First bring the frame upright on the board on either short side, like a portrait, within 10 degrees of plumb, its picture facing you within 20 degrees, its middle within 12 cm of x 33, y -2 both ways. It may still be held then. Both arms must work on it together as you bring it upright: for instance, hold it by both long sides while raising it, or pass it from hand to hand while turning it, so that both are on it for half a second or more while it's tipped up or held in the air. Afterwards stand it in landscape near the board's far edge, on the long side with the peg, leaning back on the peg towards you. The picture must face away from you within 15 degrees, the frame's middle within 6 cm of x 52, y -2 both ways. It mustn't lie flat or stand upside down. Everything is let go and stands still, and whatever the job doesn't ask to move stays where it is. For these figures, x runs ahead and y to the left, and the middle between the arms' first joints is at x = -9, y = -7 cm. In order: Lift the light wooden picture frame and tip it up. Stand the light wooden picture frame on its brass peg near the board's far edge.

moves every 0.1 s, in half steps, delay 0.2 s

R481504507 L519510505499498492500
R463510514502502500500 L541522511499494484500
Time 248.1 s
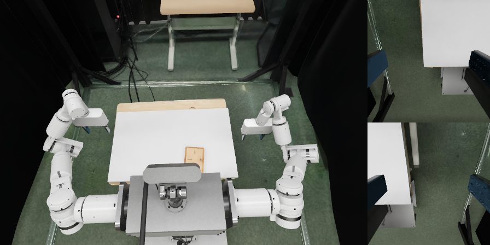C561 R591795384500600500600500502094e621756342 L382760381499600501600501501094e348727348

R438516520506504501494 L566538516499492473500e490518488
R417520522506504499494e462496520 L588548519496490465500e491532484
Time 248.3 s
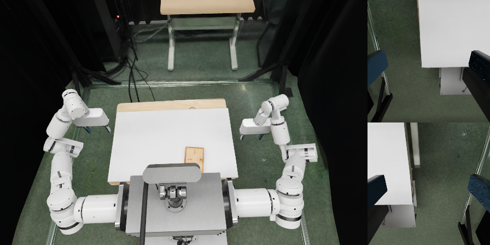C561 R588796385500600500600500502094e619757343 L385762382503600501600497502094e348728348

R402522517506502499491e454494520 L595554516495488461491
R394522512506502501493 L602560511497488459491
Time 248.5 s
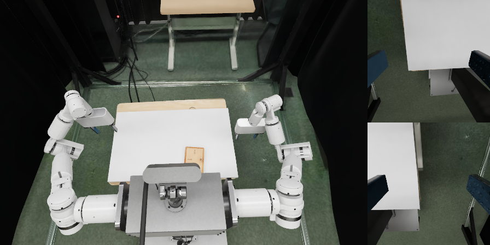C561 R580798387500600502600500500091e614757344 L394766384515599501599485505094e347731347

R392524500506504501491 L605560504497488459491
R392524491506502499492 L606560500495488459494
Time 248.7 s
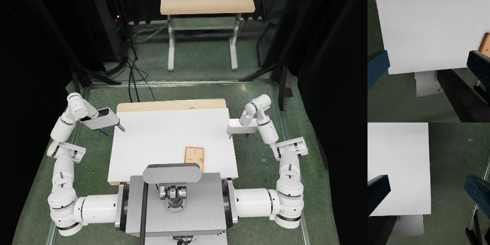C561 R569800389500600505600500499085e609757346 L404772386530595500595470509089e348738345

R394522480506502499490e433510501 L605560494495486459492
R396522468506504501493e438510495 L604560487495486459494
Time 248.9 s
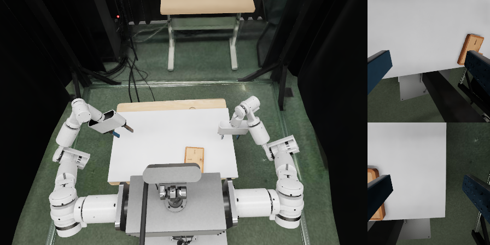C561 R557802389501600507600500498080e600759347 L416779386544590501589456514084e351747341

R402520457506502501491 L603558481495488459492
R406520447506502501492 L604556475497488461494
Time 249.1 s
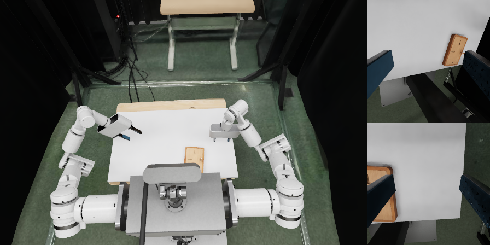C561 R546805386501600509600500496074e593760347 L428785386558581502580443519079e354758335

R416522437506502499490 L602556471497488461492
R423524430506504499493 L603554467495488461494
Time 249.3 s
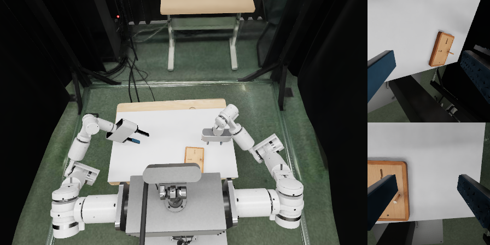C561 R535807381501599512600500495068e586762345 L439791383570571504569431523075e359768328

R440532439506504501491 L598550472494488462492
R458540452504502501492e484520475 L591548477496490463494
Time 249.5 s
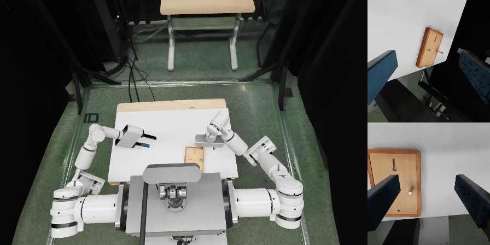C561 R526809374501599515600500494062e579765342 L451797380580560507557422526070e364777318

R476540474502502500490e500510488 L567538487497492473492
R492536490502500500492 L548528494495492481494
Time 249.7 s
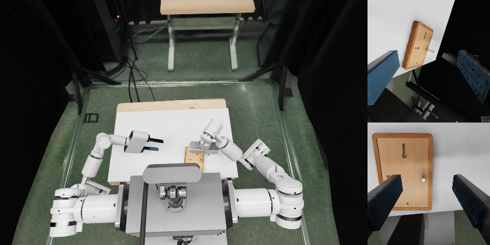C561 R520813367501599517600500492056e575768339 L461802377587548509544415528066e371784309

R499520496 L524512500498496489500
R502506500 L504504499
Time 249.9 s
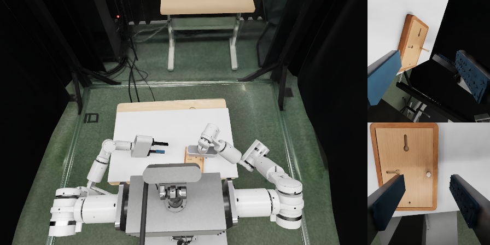C561 R518817365501598518600501493050e575769337 L468806376591540511535411530062e376787304

hold
hold
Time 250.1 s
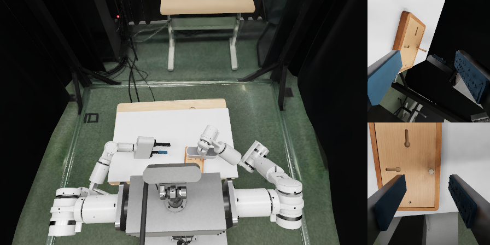C561 R517818364500598518600501493048e575770336 L470807375592538511532411532061e378788302

hold
R502514500
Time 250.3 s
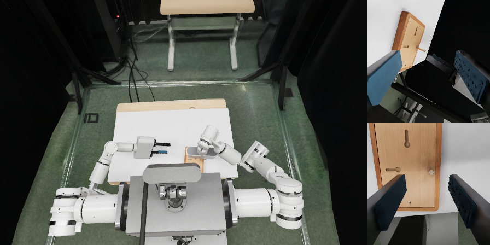C561 R517818365500598518600501493048e576770336 L470807376592537511532411532061e378788302

R504524503
R505536505
R507546507
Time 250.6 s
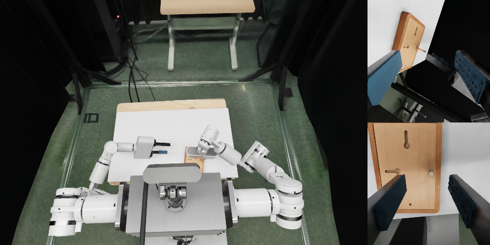C561 R517820365500598518600501492048e576770336 L470807376592537511532411532061e378788302

R507544505498500498492
R505540505498500498492
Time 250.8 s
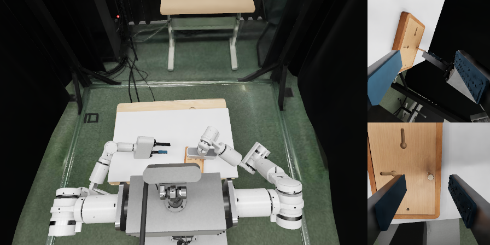C561 R518824366500598518600501492048e577772335 L470807376592537511532411532061e378788302

R501528504500500500489
R502516502500502500491
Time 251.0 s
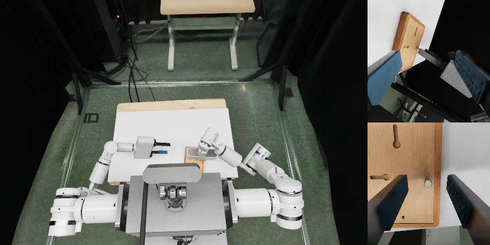C561 R519829366501598517600501492043e578773334 L470807376592537511532411532061e378788302

R502508500500502500495
hold
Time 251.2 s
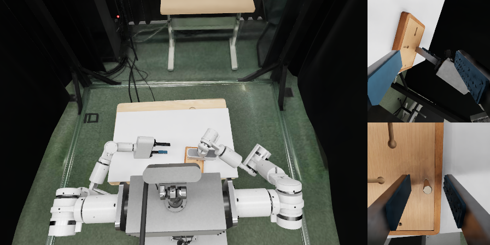C561 R519831367501598517600500492036e579773333 L470807376592537511532411532061e378788302

hold
hold
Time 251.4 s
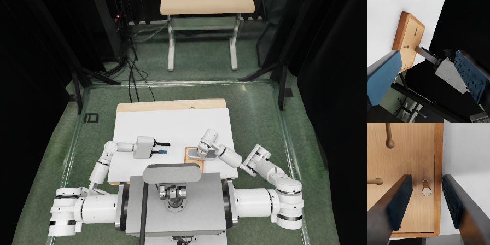C561 R519832367501599517600500492034e579773333 L470807376592537511532411532061e378788302

hold
R500500500500500500467
R500500500500500500467
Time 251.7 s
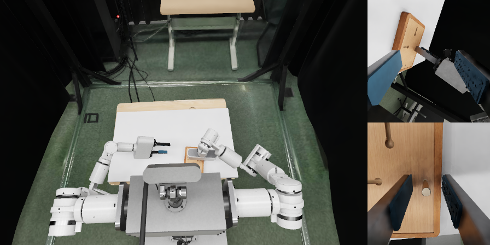C561 R519832367501599517600500492033e579774333 L470807376592537511532411532061e378788302

R500500500500500500479
R500500500500500500492
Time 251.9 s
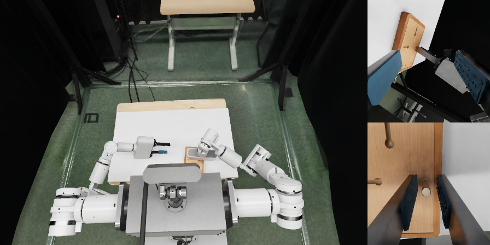C561 R519832367501599517600500492015e579774333 L470807376592537511532411532061e378788302

R500500500500500500494
R500500500500500500494
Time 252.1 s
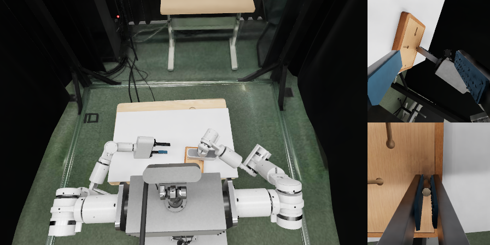C561 R519832367501598517600501492007e579774333 L470807376592537511532411532061e378788302

R500500500500498500494
R498488502500500502494
R498476502
R488460508491508507494
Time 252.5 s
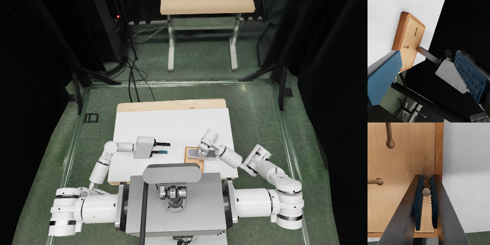C561 R519832367501598517600501492007e579773333 L470807376592537511532411532061e378788302

R477446516482514511494
R465444524475522518494
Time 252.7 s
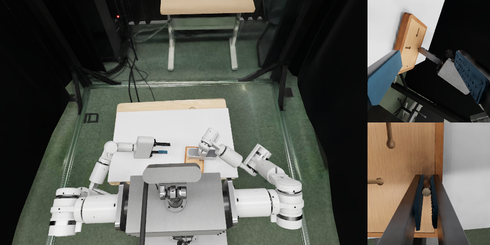C561 R519829367500599515600501490007e578772334 L470807376592537511532411532061e378788302

R456446529470528523494
R456458529468528523494
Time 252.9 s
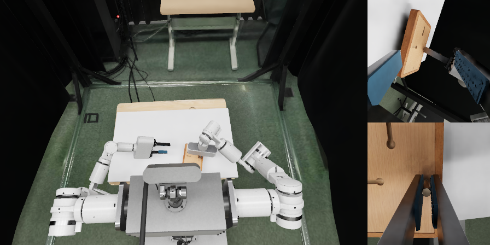C561 R516823370496600508598505483007e576770337 L470807376592537511532411532061e378788302

R457468527468526523494
R466478521477520516494
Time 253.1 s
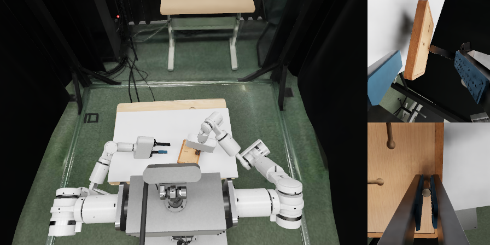C561 R512818373487599496595511471007e572766340 L470807376592537511532411532061e378788302

R475488516484514511494
R487494506493506507494
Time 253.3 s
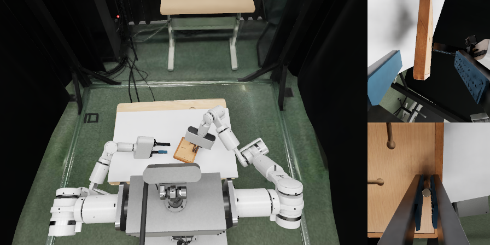C561 R508815375479597487591514461007e569763342 L470807376592537511532411532061e378788302

R496496501
hold
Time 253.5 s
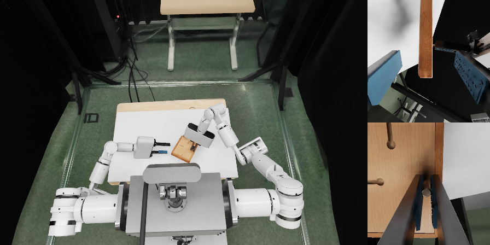C561 R505814377475595483589515456007e568761344 L470807376592537511532411532061e378788302

hold
hold
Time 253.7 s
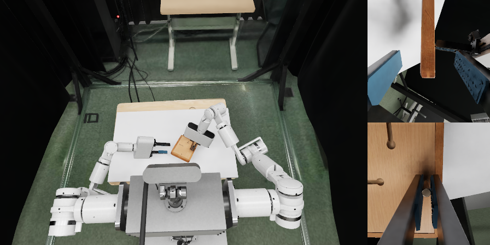C561 R505814377475595483588516456007e568761344 L470807376592537511532411532061e378788302

L512506502
L522510502500498498500
L536514502
L546520504498498498500
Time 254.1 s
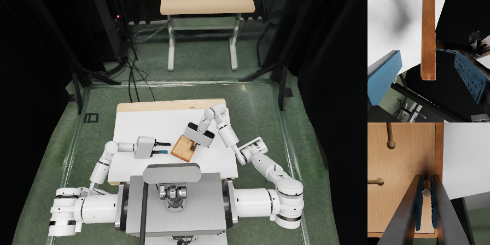C561 R505814377475595483588516456007e568761344 L471807377592537512532411532061e379788302

L548518506498498498489
L546516506500498498489
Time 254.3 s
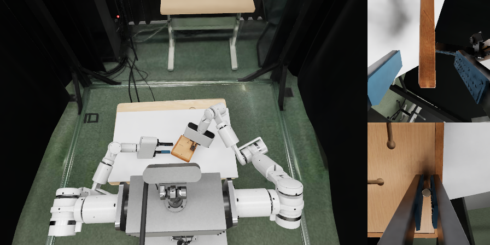C561 R505814377475595483588516456007e568761344 L476809377592536513531410532061e382789302

L534512504500500498485
L524508502500500500488
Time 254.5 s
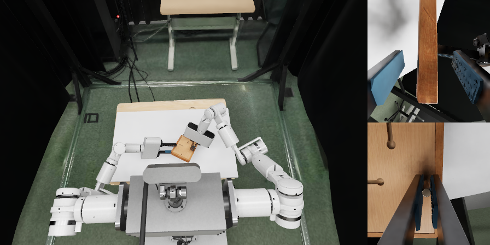C561 R505814377475595483588516456007e568761344 L481811378592536514530410532053e386789302

L512504502500500500460
L504502501500500500460
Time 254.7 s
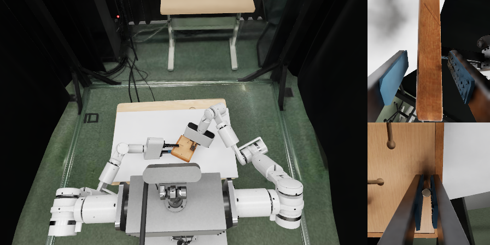C561 R505814377475595483588516456007e568761344 L484813378593535513530410533044e388789302

L500500500500500500470
L500500500500500500479
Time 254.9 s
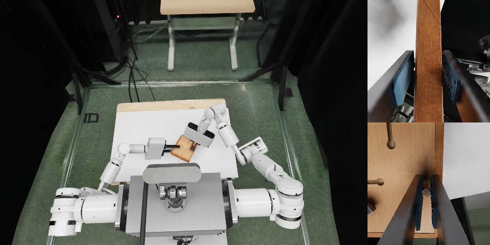C561 R505814377475595483588516456007e568761344 L485813378593535513530410533026e389789303

L500500500500500500479
L500500500500500500479
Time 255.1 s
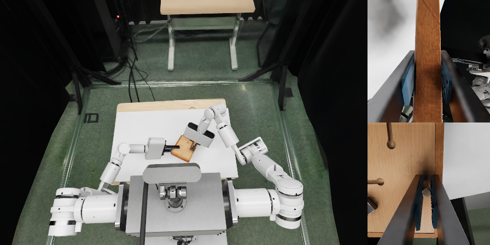C561 R505814377474595484588516456007e567761344 L485813378593535513530410533022e389789303

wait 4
R500498502496500499494 L498498500496498501490
R498498502492498501494 L498496500492496501490
R497494504487494502494 L498494500490496500490
R497492504486494502494 L498492500486494502490
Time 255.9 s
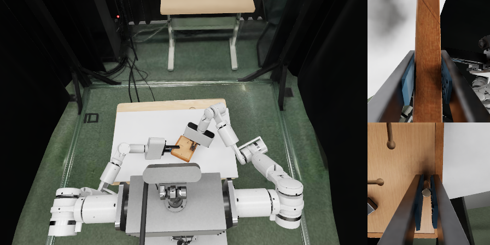C561 R505814377475595482589515457007e567760344 L485813378592536513530411535022e389789303

R495490505484494501536 L496492499483492503490
R495492505482492501536 L496492501481492503490e489498506
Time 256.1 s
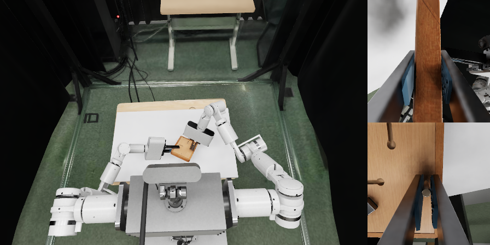C561 R505813378474594476590514458007e566757346 L485812378592537513529413540022e389789302

R500482510490496500527 L496490501479492503490e486498510
R505472517498500502513 L494488501479490503490
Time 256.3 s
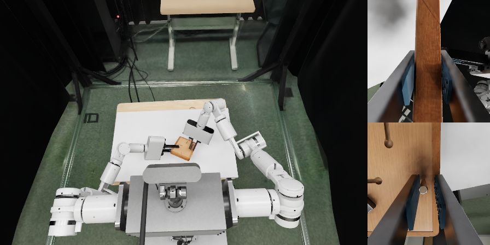C561 R504813378475592469591511460023e564753349 L485812378591539514529416547022e389789303

R512464522502498500500 L494488501473488503490
R520458526502496498500 L494486501465486504490
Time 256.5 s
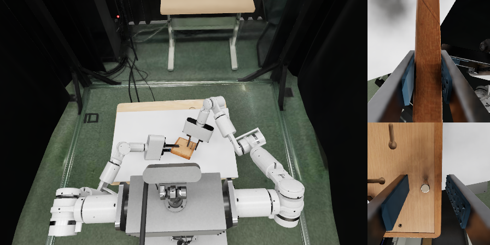C561 R504810379475591467591511460042e562749351 L484811378590541514527421554022e389789304

R534462524509492497500 L492486501459482505490
R545468522517488497500 L489486502450478506490
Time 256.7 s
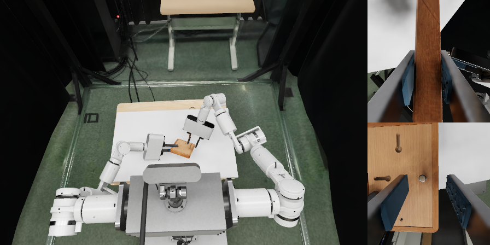C561 R505806382475591468592511462043e563746353 L483810378589544513526429565022e389789304

R558482516523480496500e556518504 L487490504446476505490e499490528
R567494510527476497500e567528497 L487494504444474505490e495488532
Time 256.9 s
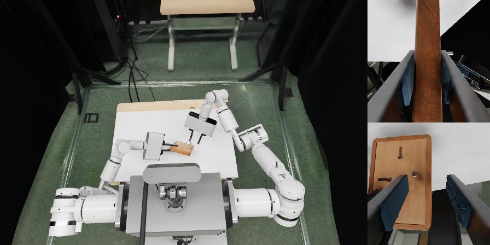C561 R510802385477593471593512465043e565745354 L482809377587548511522442579022e391788306

R574498507527476495500 L485500504446476507490
R574500505530476493500 L487504502450478506490
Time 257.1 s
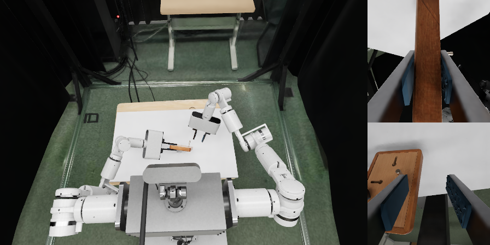C561 R516800386480596479596514475043e572747354 L481807378585551509514461591022e392787309

R568500506527476495500 L491502503463484504490
R560500504523480496500 L491502503473488503490e488490522
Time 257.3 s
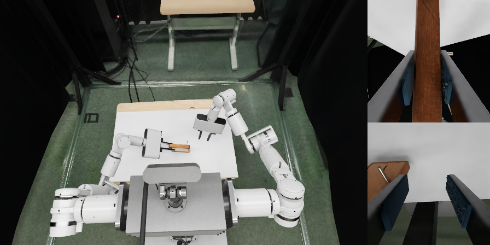C561 R524800387484598489598515486043e579751353 L479808378583556506506481598022e392785312

R546500504519486497500 L496508501484492501490e480494513
R534502504513488498500 L496516501492496501490
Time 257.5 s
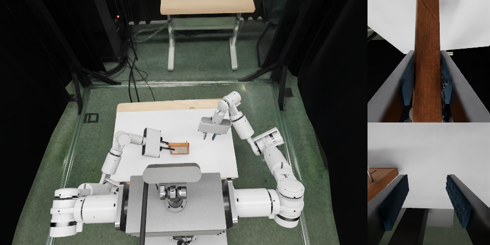C561 R531800388486599498599514496043e586754352 L478808378582557503500494600022e393784314

R518502503504494499500 L498514500
R506500501 L500512500
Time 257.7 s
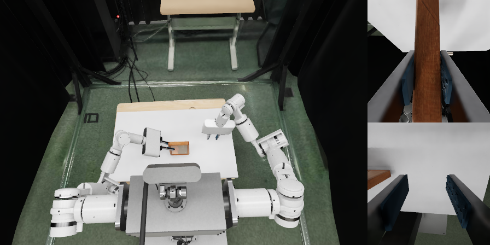C561 R535800388487599504599513502043e591755351 L478810378582557502498499600022e391784315

L500510500
L500508500e483498505
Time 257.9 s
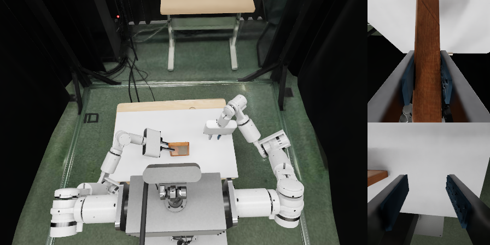C561 R537800388487599505599512504043e593756351 L478811378582557502498500600022e391784315

Le483498505
hold
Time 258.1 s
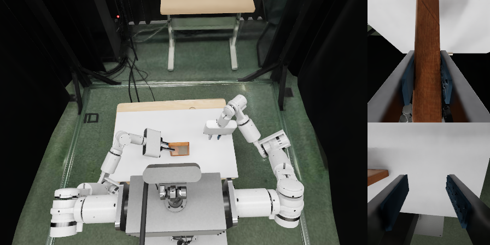C561 R537800388487599505599512504043e593756351 L478811379582557502497500600022e391784315

hold
hold
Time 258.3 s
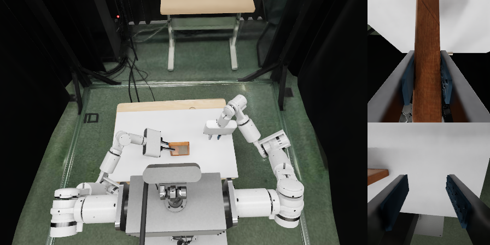C561 R537800388487599505599512504043e593756351 L479811379582557502497500600022e389784316

L498490502502500502490
L498480502504502501490
L498474510514510502490
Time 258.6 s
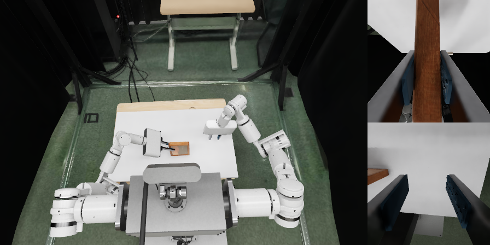C561 R537800388487599504599512504043e593756351 L478811379582557503497499600022e389784316

L497470516526516504490
L494478525542524505490
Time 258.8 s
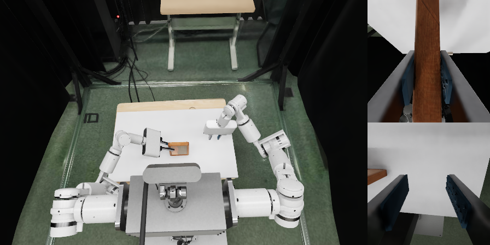C561 R537800388487599504599512504043e593756351 L478810379581558502499497600022e388783317

L493488531551532509490
L492490535553534509490
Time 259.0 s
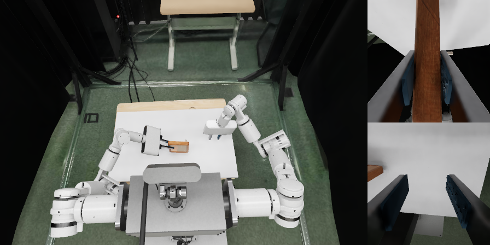C561 R537800388487599504599512504043e593756351 L477807381580559504508484598022e387782320

L490490537555536510490
L490494535555536512490
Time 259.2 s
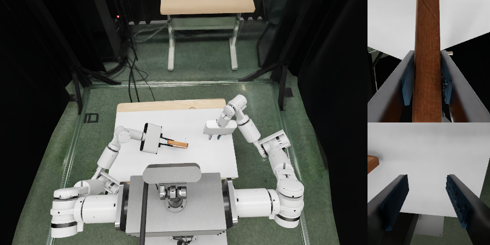C561 R537800388487599504599512504043e593756351 L476806385579561505521464591022e385780323

L492494535555538512490
L490494535555538513490
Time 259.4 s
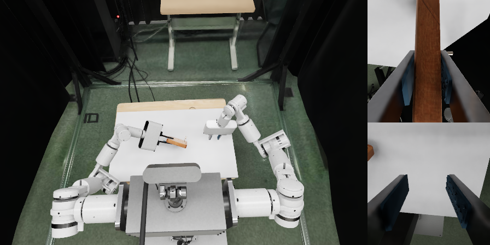C561 R537800388487599504599512504043e593756351 L475805389577563508536447577022e382777326

L490496535555538513490
L492498535552540515490
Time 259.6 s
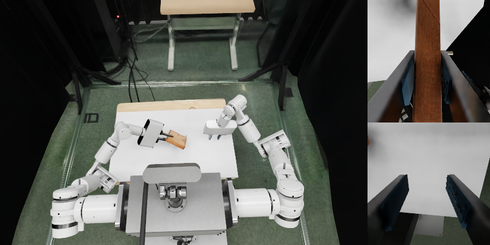C561 R537800388487599504599512504043e593756351 L474805392576565510549434557022e380775329

L492498535550538515490
L492498535550540515490
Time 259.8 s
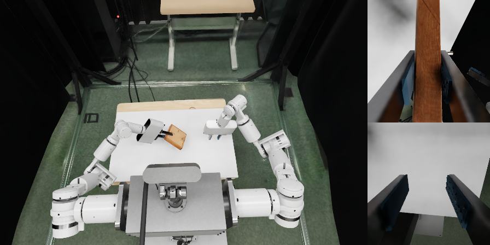C561 R537800388487599504599512504043e593756351 L473805396574567512560427533022e378772332

L490500535550540517490
L490500535550540517490
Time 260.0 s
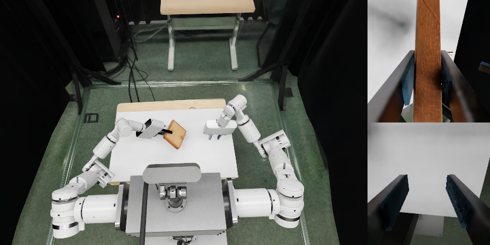C561 R537800388487599504599512504043e593756351 L472805400572568514568427508022e377769335

L492502535550542517490
L492504537550542519490
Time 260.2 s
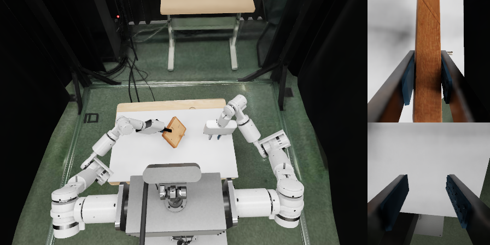C561 R537800388487599504599512504043e593756351 L471805404570570516572433482022e375766338

L492506535548542518490
L492508535547544520490
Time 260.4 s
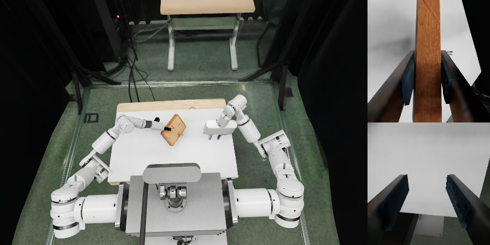C561 R537800388487599504599512504043e593756351 L470806408568571518571444457022e375763340

L492508535545544520490
L492508535545544520490
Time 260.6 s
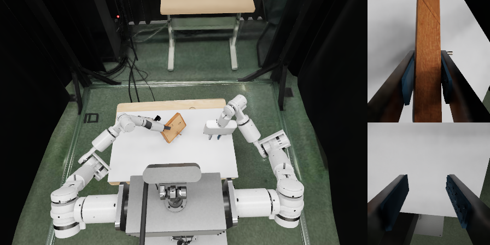C561 R537800388487599504599512504043e593756351 L469807412566573521565459436022e374760343

L492510535545544522490
L490512535545544522490
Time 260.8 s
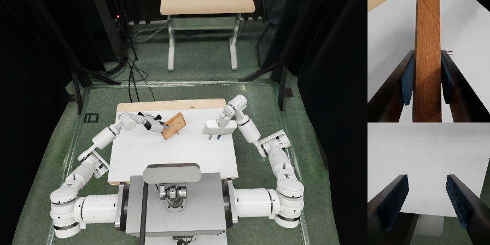C561 R537800388487599504599512504043e593756351 L468808415563574522555478419022e374757345

L492510535543546522490
L493512531539542523490
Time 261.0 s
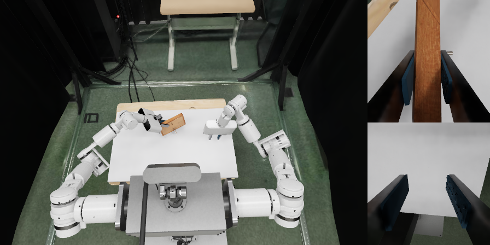C561 R537800388487599504599512504043e593756351 L467810419561575525540497408022e374755347

L493514529535536520490e522500504
L499518520524526512490e523512496
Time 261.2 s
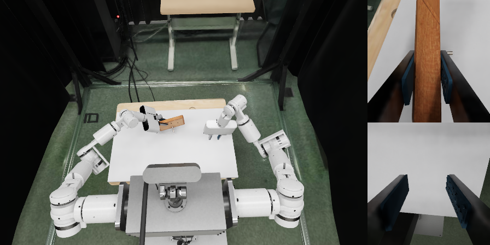C561 R537800388487599504599512504043e593756351 L465811423559577526523516404022e375753349

L500522512513516508490
L499518506507508505490
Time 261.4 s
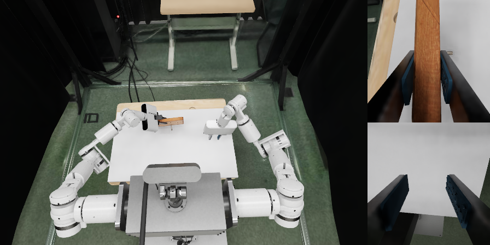C561 R537800388487599504599512504043e593756351 L464813426557577528508529405022e377753349

L502512500
L502510498
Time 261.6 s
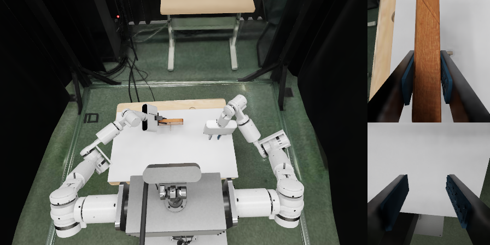C561 R537800388487599504599512504043e593756351 L464816427556578529502533406022e378753349

L502506500e512514492
Le511512494
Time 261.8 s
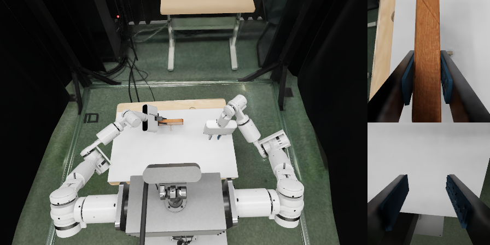C561 R537800388487599504599512504043e593756351 L464817427556578529502534406022e379754349

hold
hold
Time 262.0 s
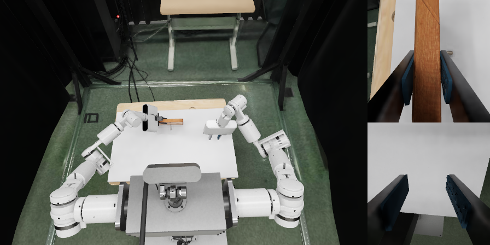C561 R537800388487599504599512504043e593756351 L464817428556578529502534406022e380755348

hold
L502500498498500498519
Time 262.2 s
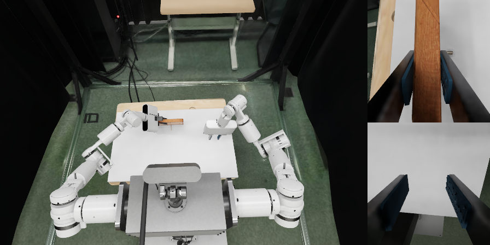C561 R537800388487599504599512504043e593756351 L464817428556578529502534406022e380755348

L502500500498500498519
L502500500500500500514
hold
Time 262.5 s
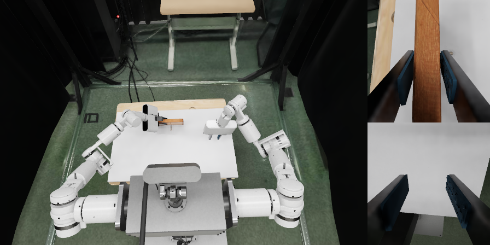C561 R537800388487599504599512504043e593756351 L464817427556577529502534406033e380755348

hold
hold
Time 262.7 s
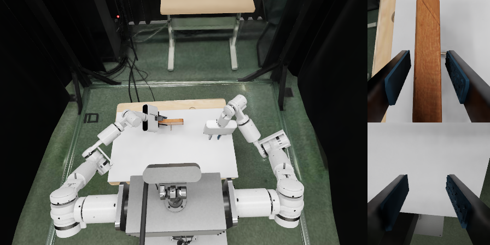C561 R537800388487599504599512504043e593756351 L464817428556577529502534406040e380755348

hold
L490486496500500500512
L481474491500500500512
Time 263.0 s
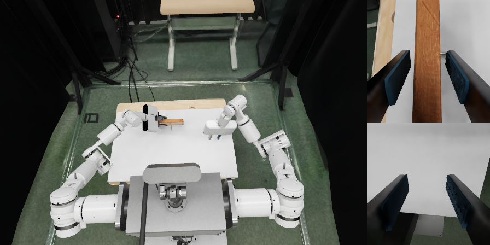C561 R537800388487599504599512504043e593756351 L464817428556577529502534406040e380755348

L472460487500500500511
L464444484500500500507
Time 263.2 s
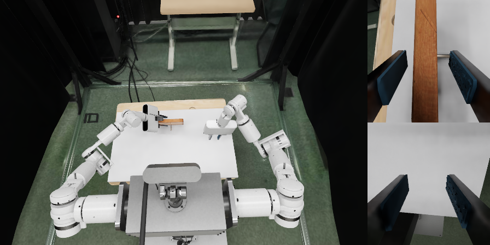C561 R537800388487599504599512504043e593756351 L464815426557577529502533406050e379755348

L462438483
L464438484
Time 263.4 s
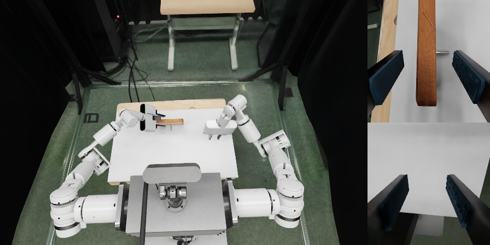C561 R537800388487599504599512504043e593756351 L461810425557577529502533406057e374754347

L474452487
L481466493
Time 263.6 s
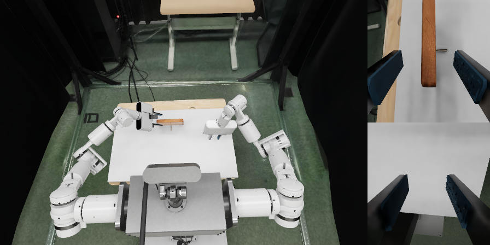C561 R537800388487599504599512504043e593756351 L457803423557577529502533406058e370753347

L490482496
L498496500
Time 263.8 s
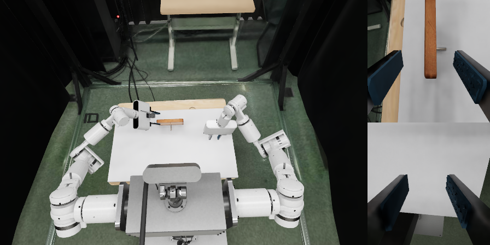C561 R537800388487599504599512504043e593756351 L455798422557577529502533406058e367751347

hold
hold
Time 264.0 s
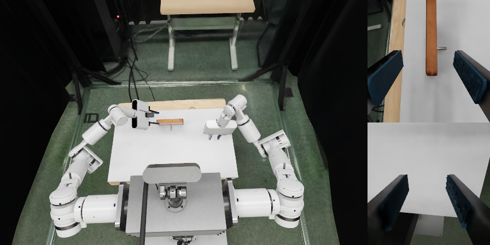C561 R537800388487599504599512504043e593756351 L454797422557577529502534406058e366750347

hold
hold
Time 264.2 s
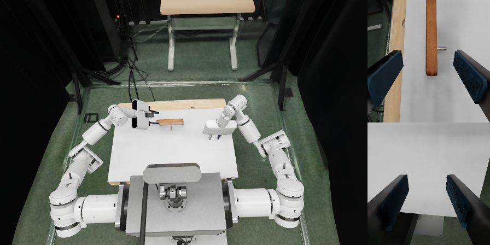C561 R537800388487599504599512504043e593756351 L454796422557577529502534406058e366750347

hold
hold
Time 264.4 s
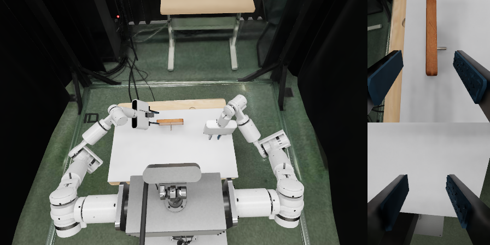C561 R537800388487599504599512504043e593756351 L454796422557577529502534406058e366750347

hold
hold
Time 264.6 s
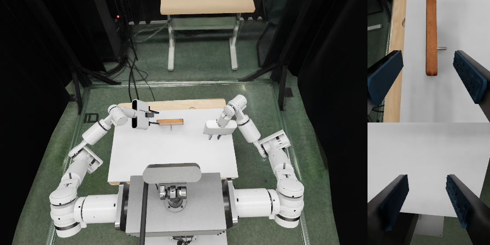C561 R537800388487599504599512504043e593756351 L454796422557577529502534406058e366750347

hold
hold
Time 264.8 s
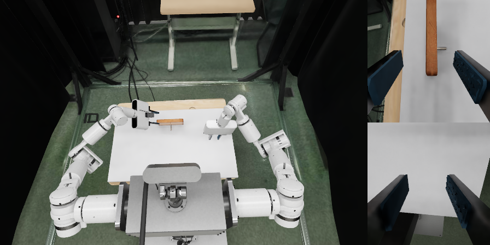C561 R537800388487599504599512504043e593756351 L454796422557577529502534406058e366750347

hold
hold
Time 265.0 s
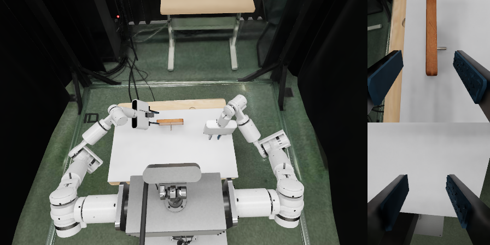C561 R537800388487599504599512504043e593756351 L454796422557577529502534406058e366750347

done
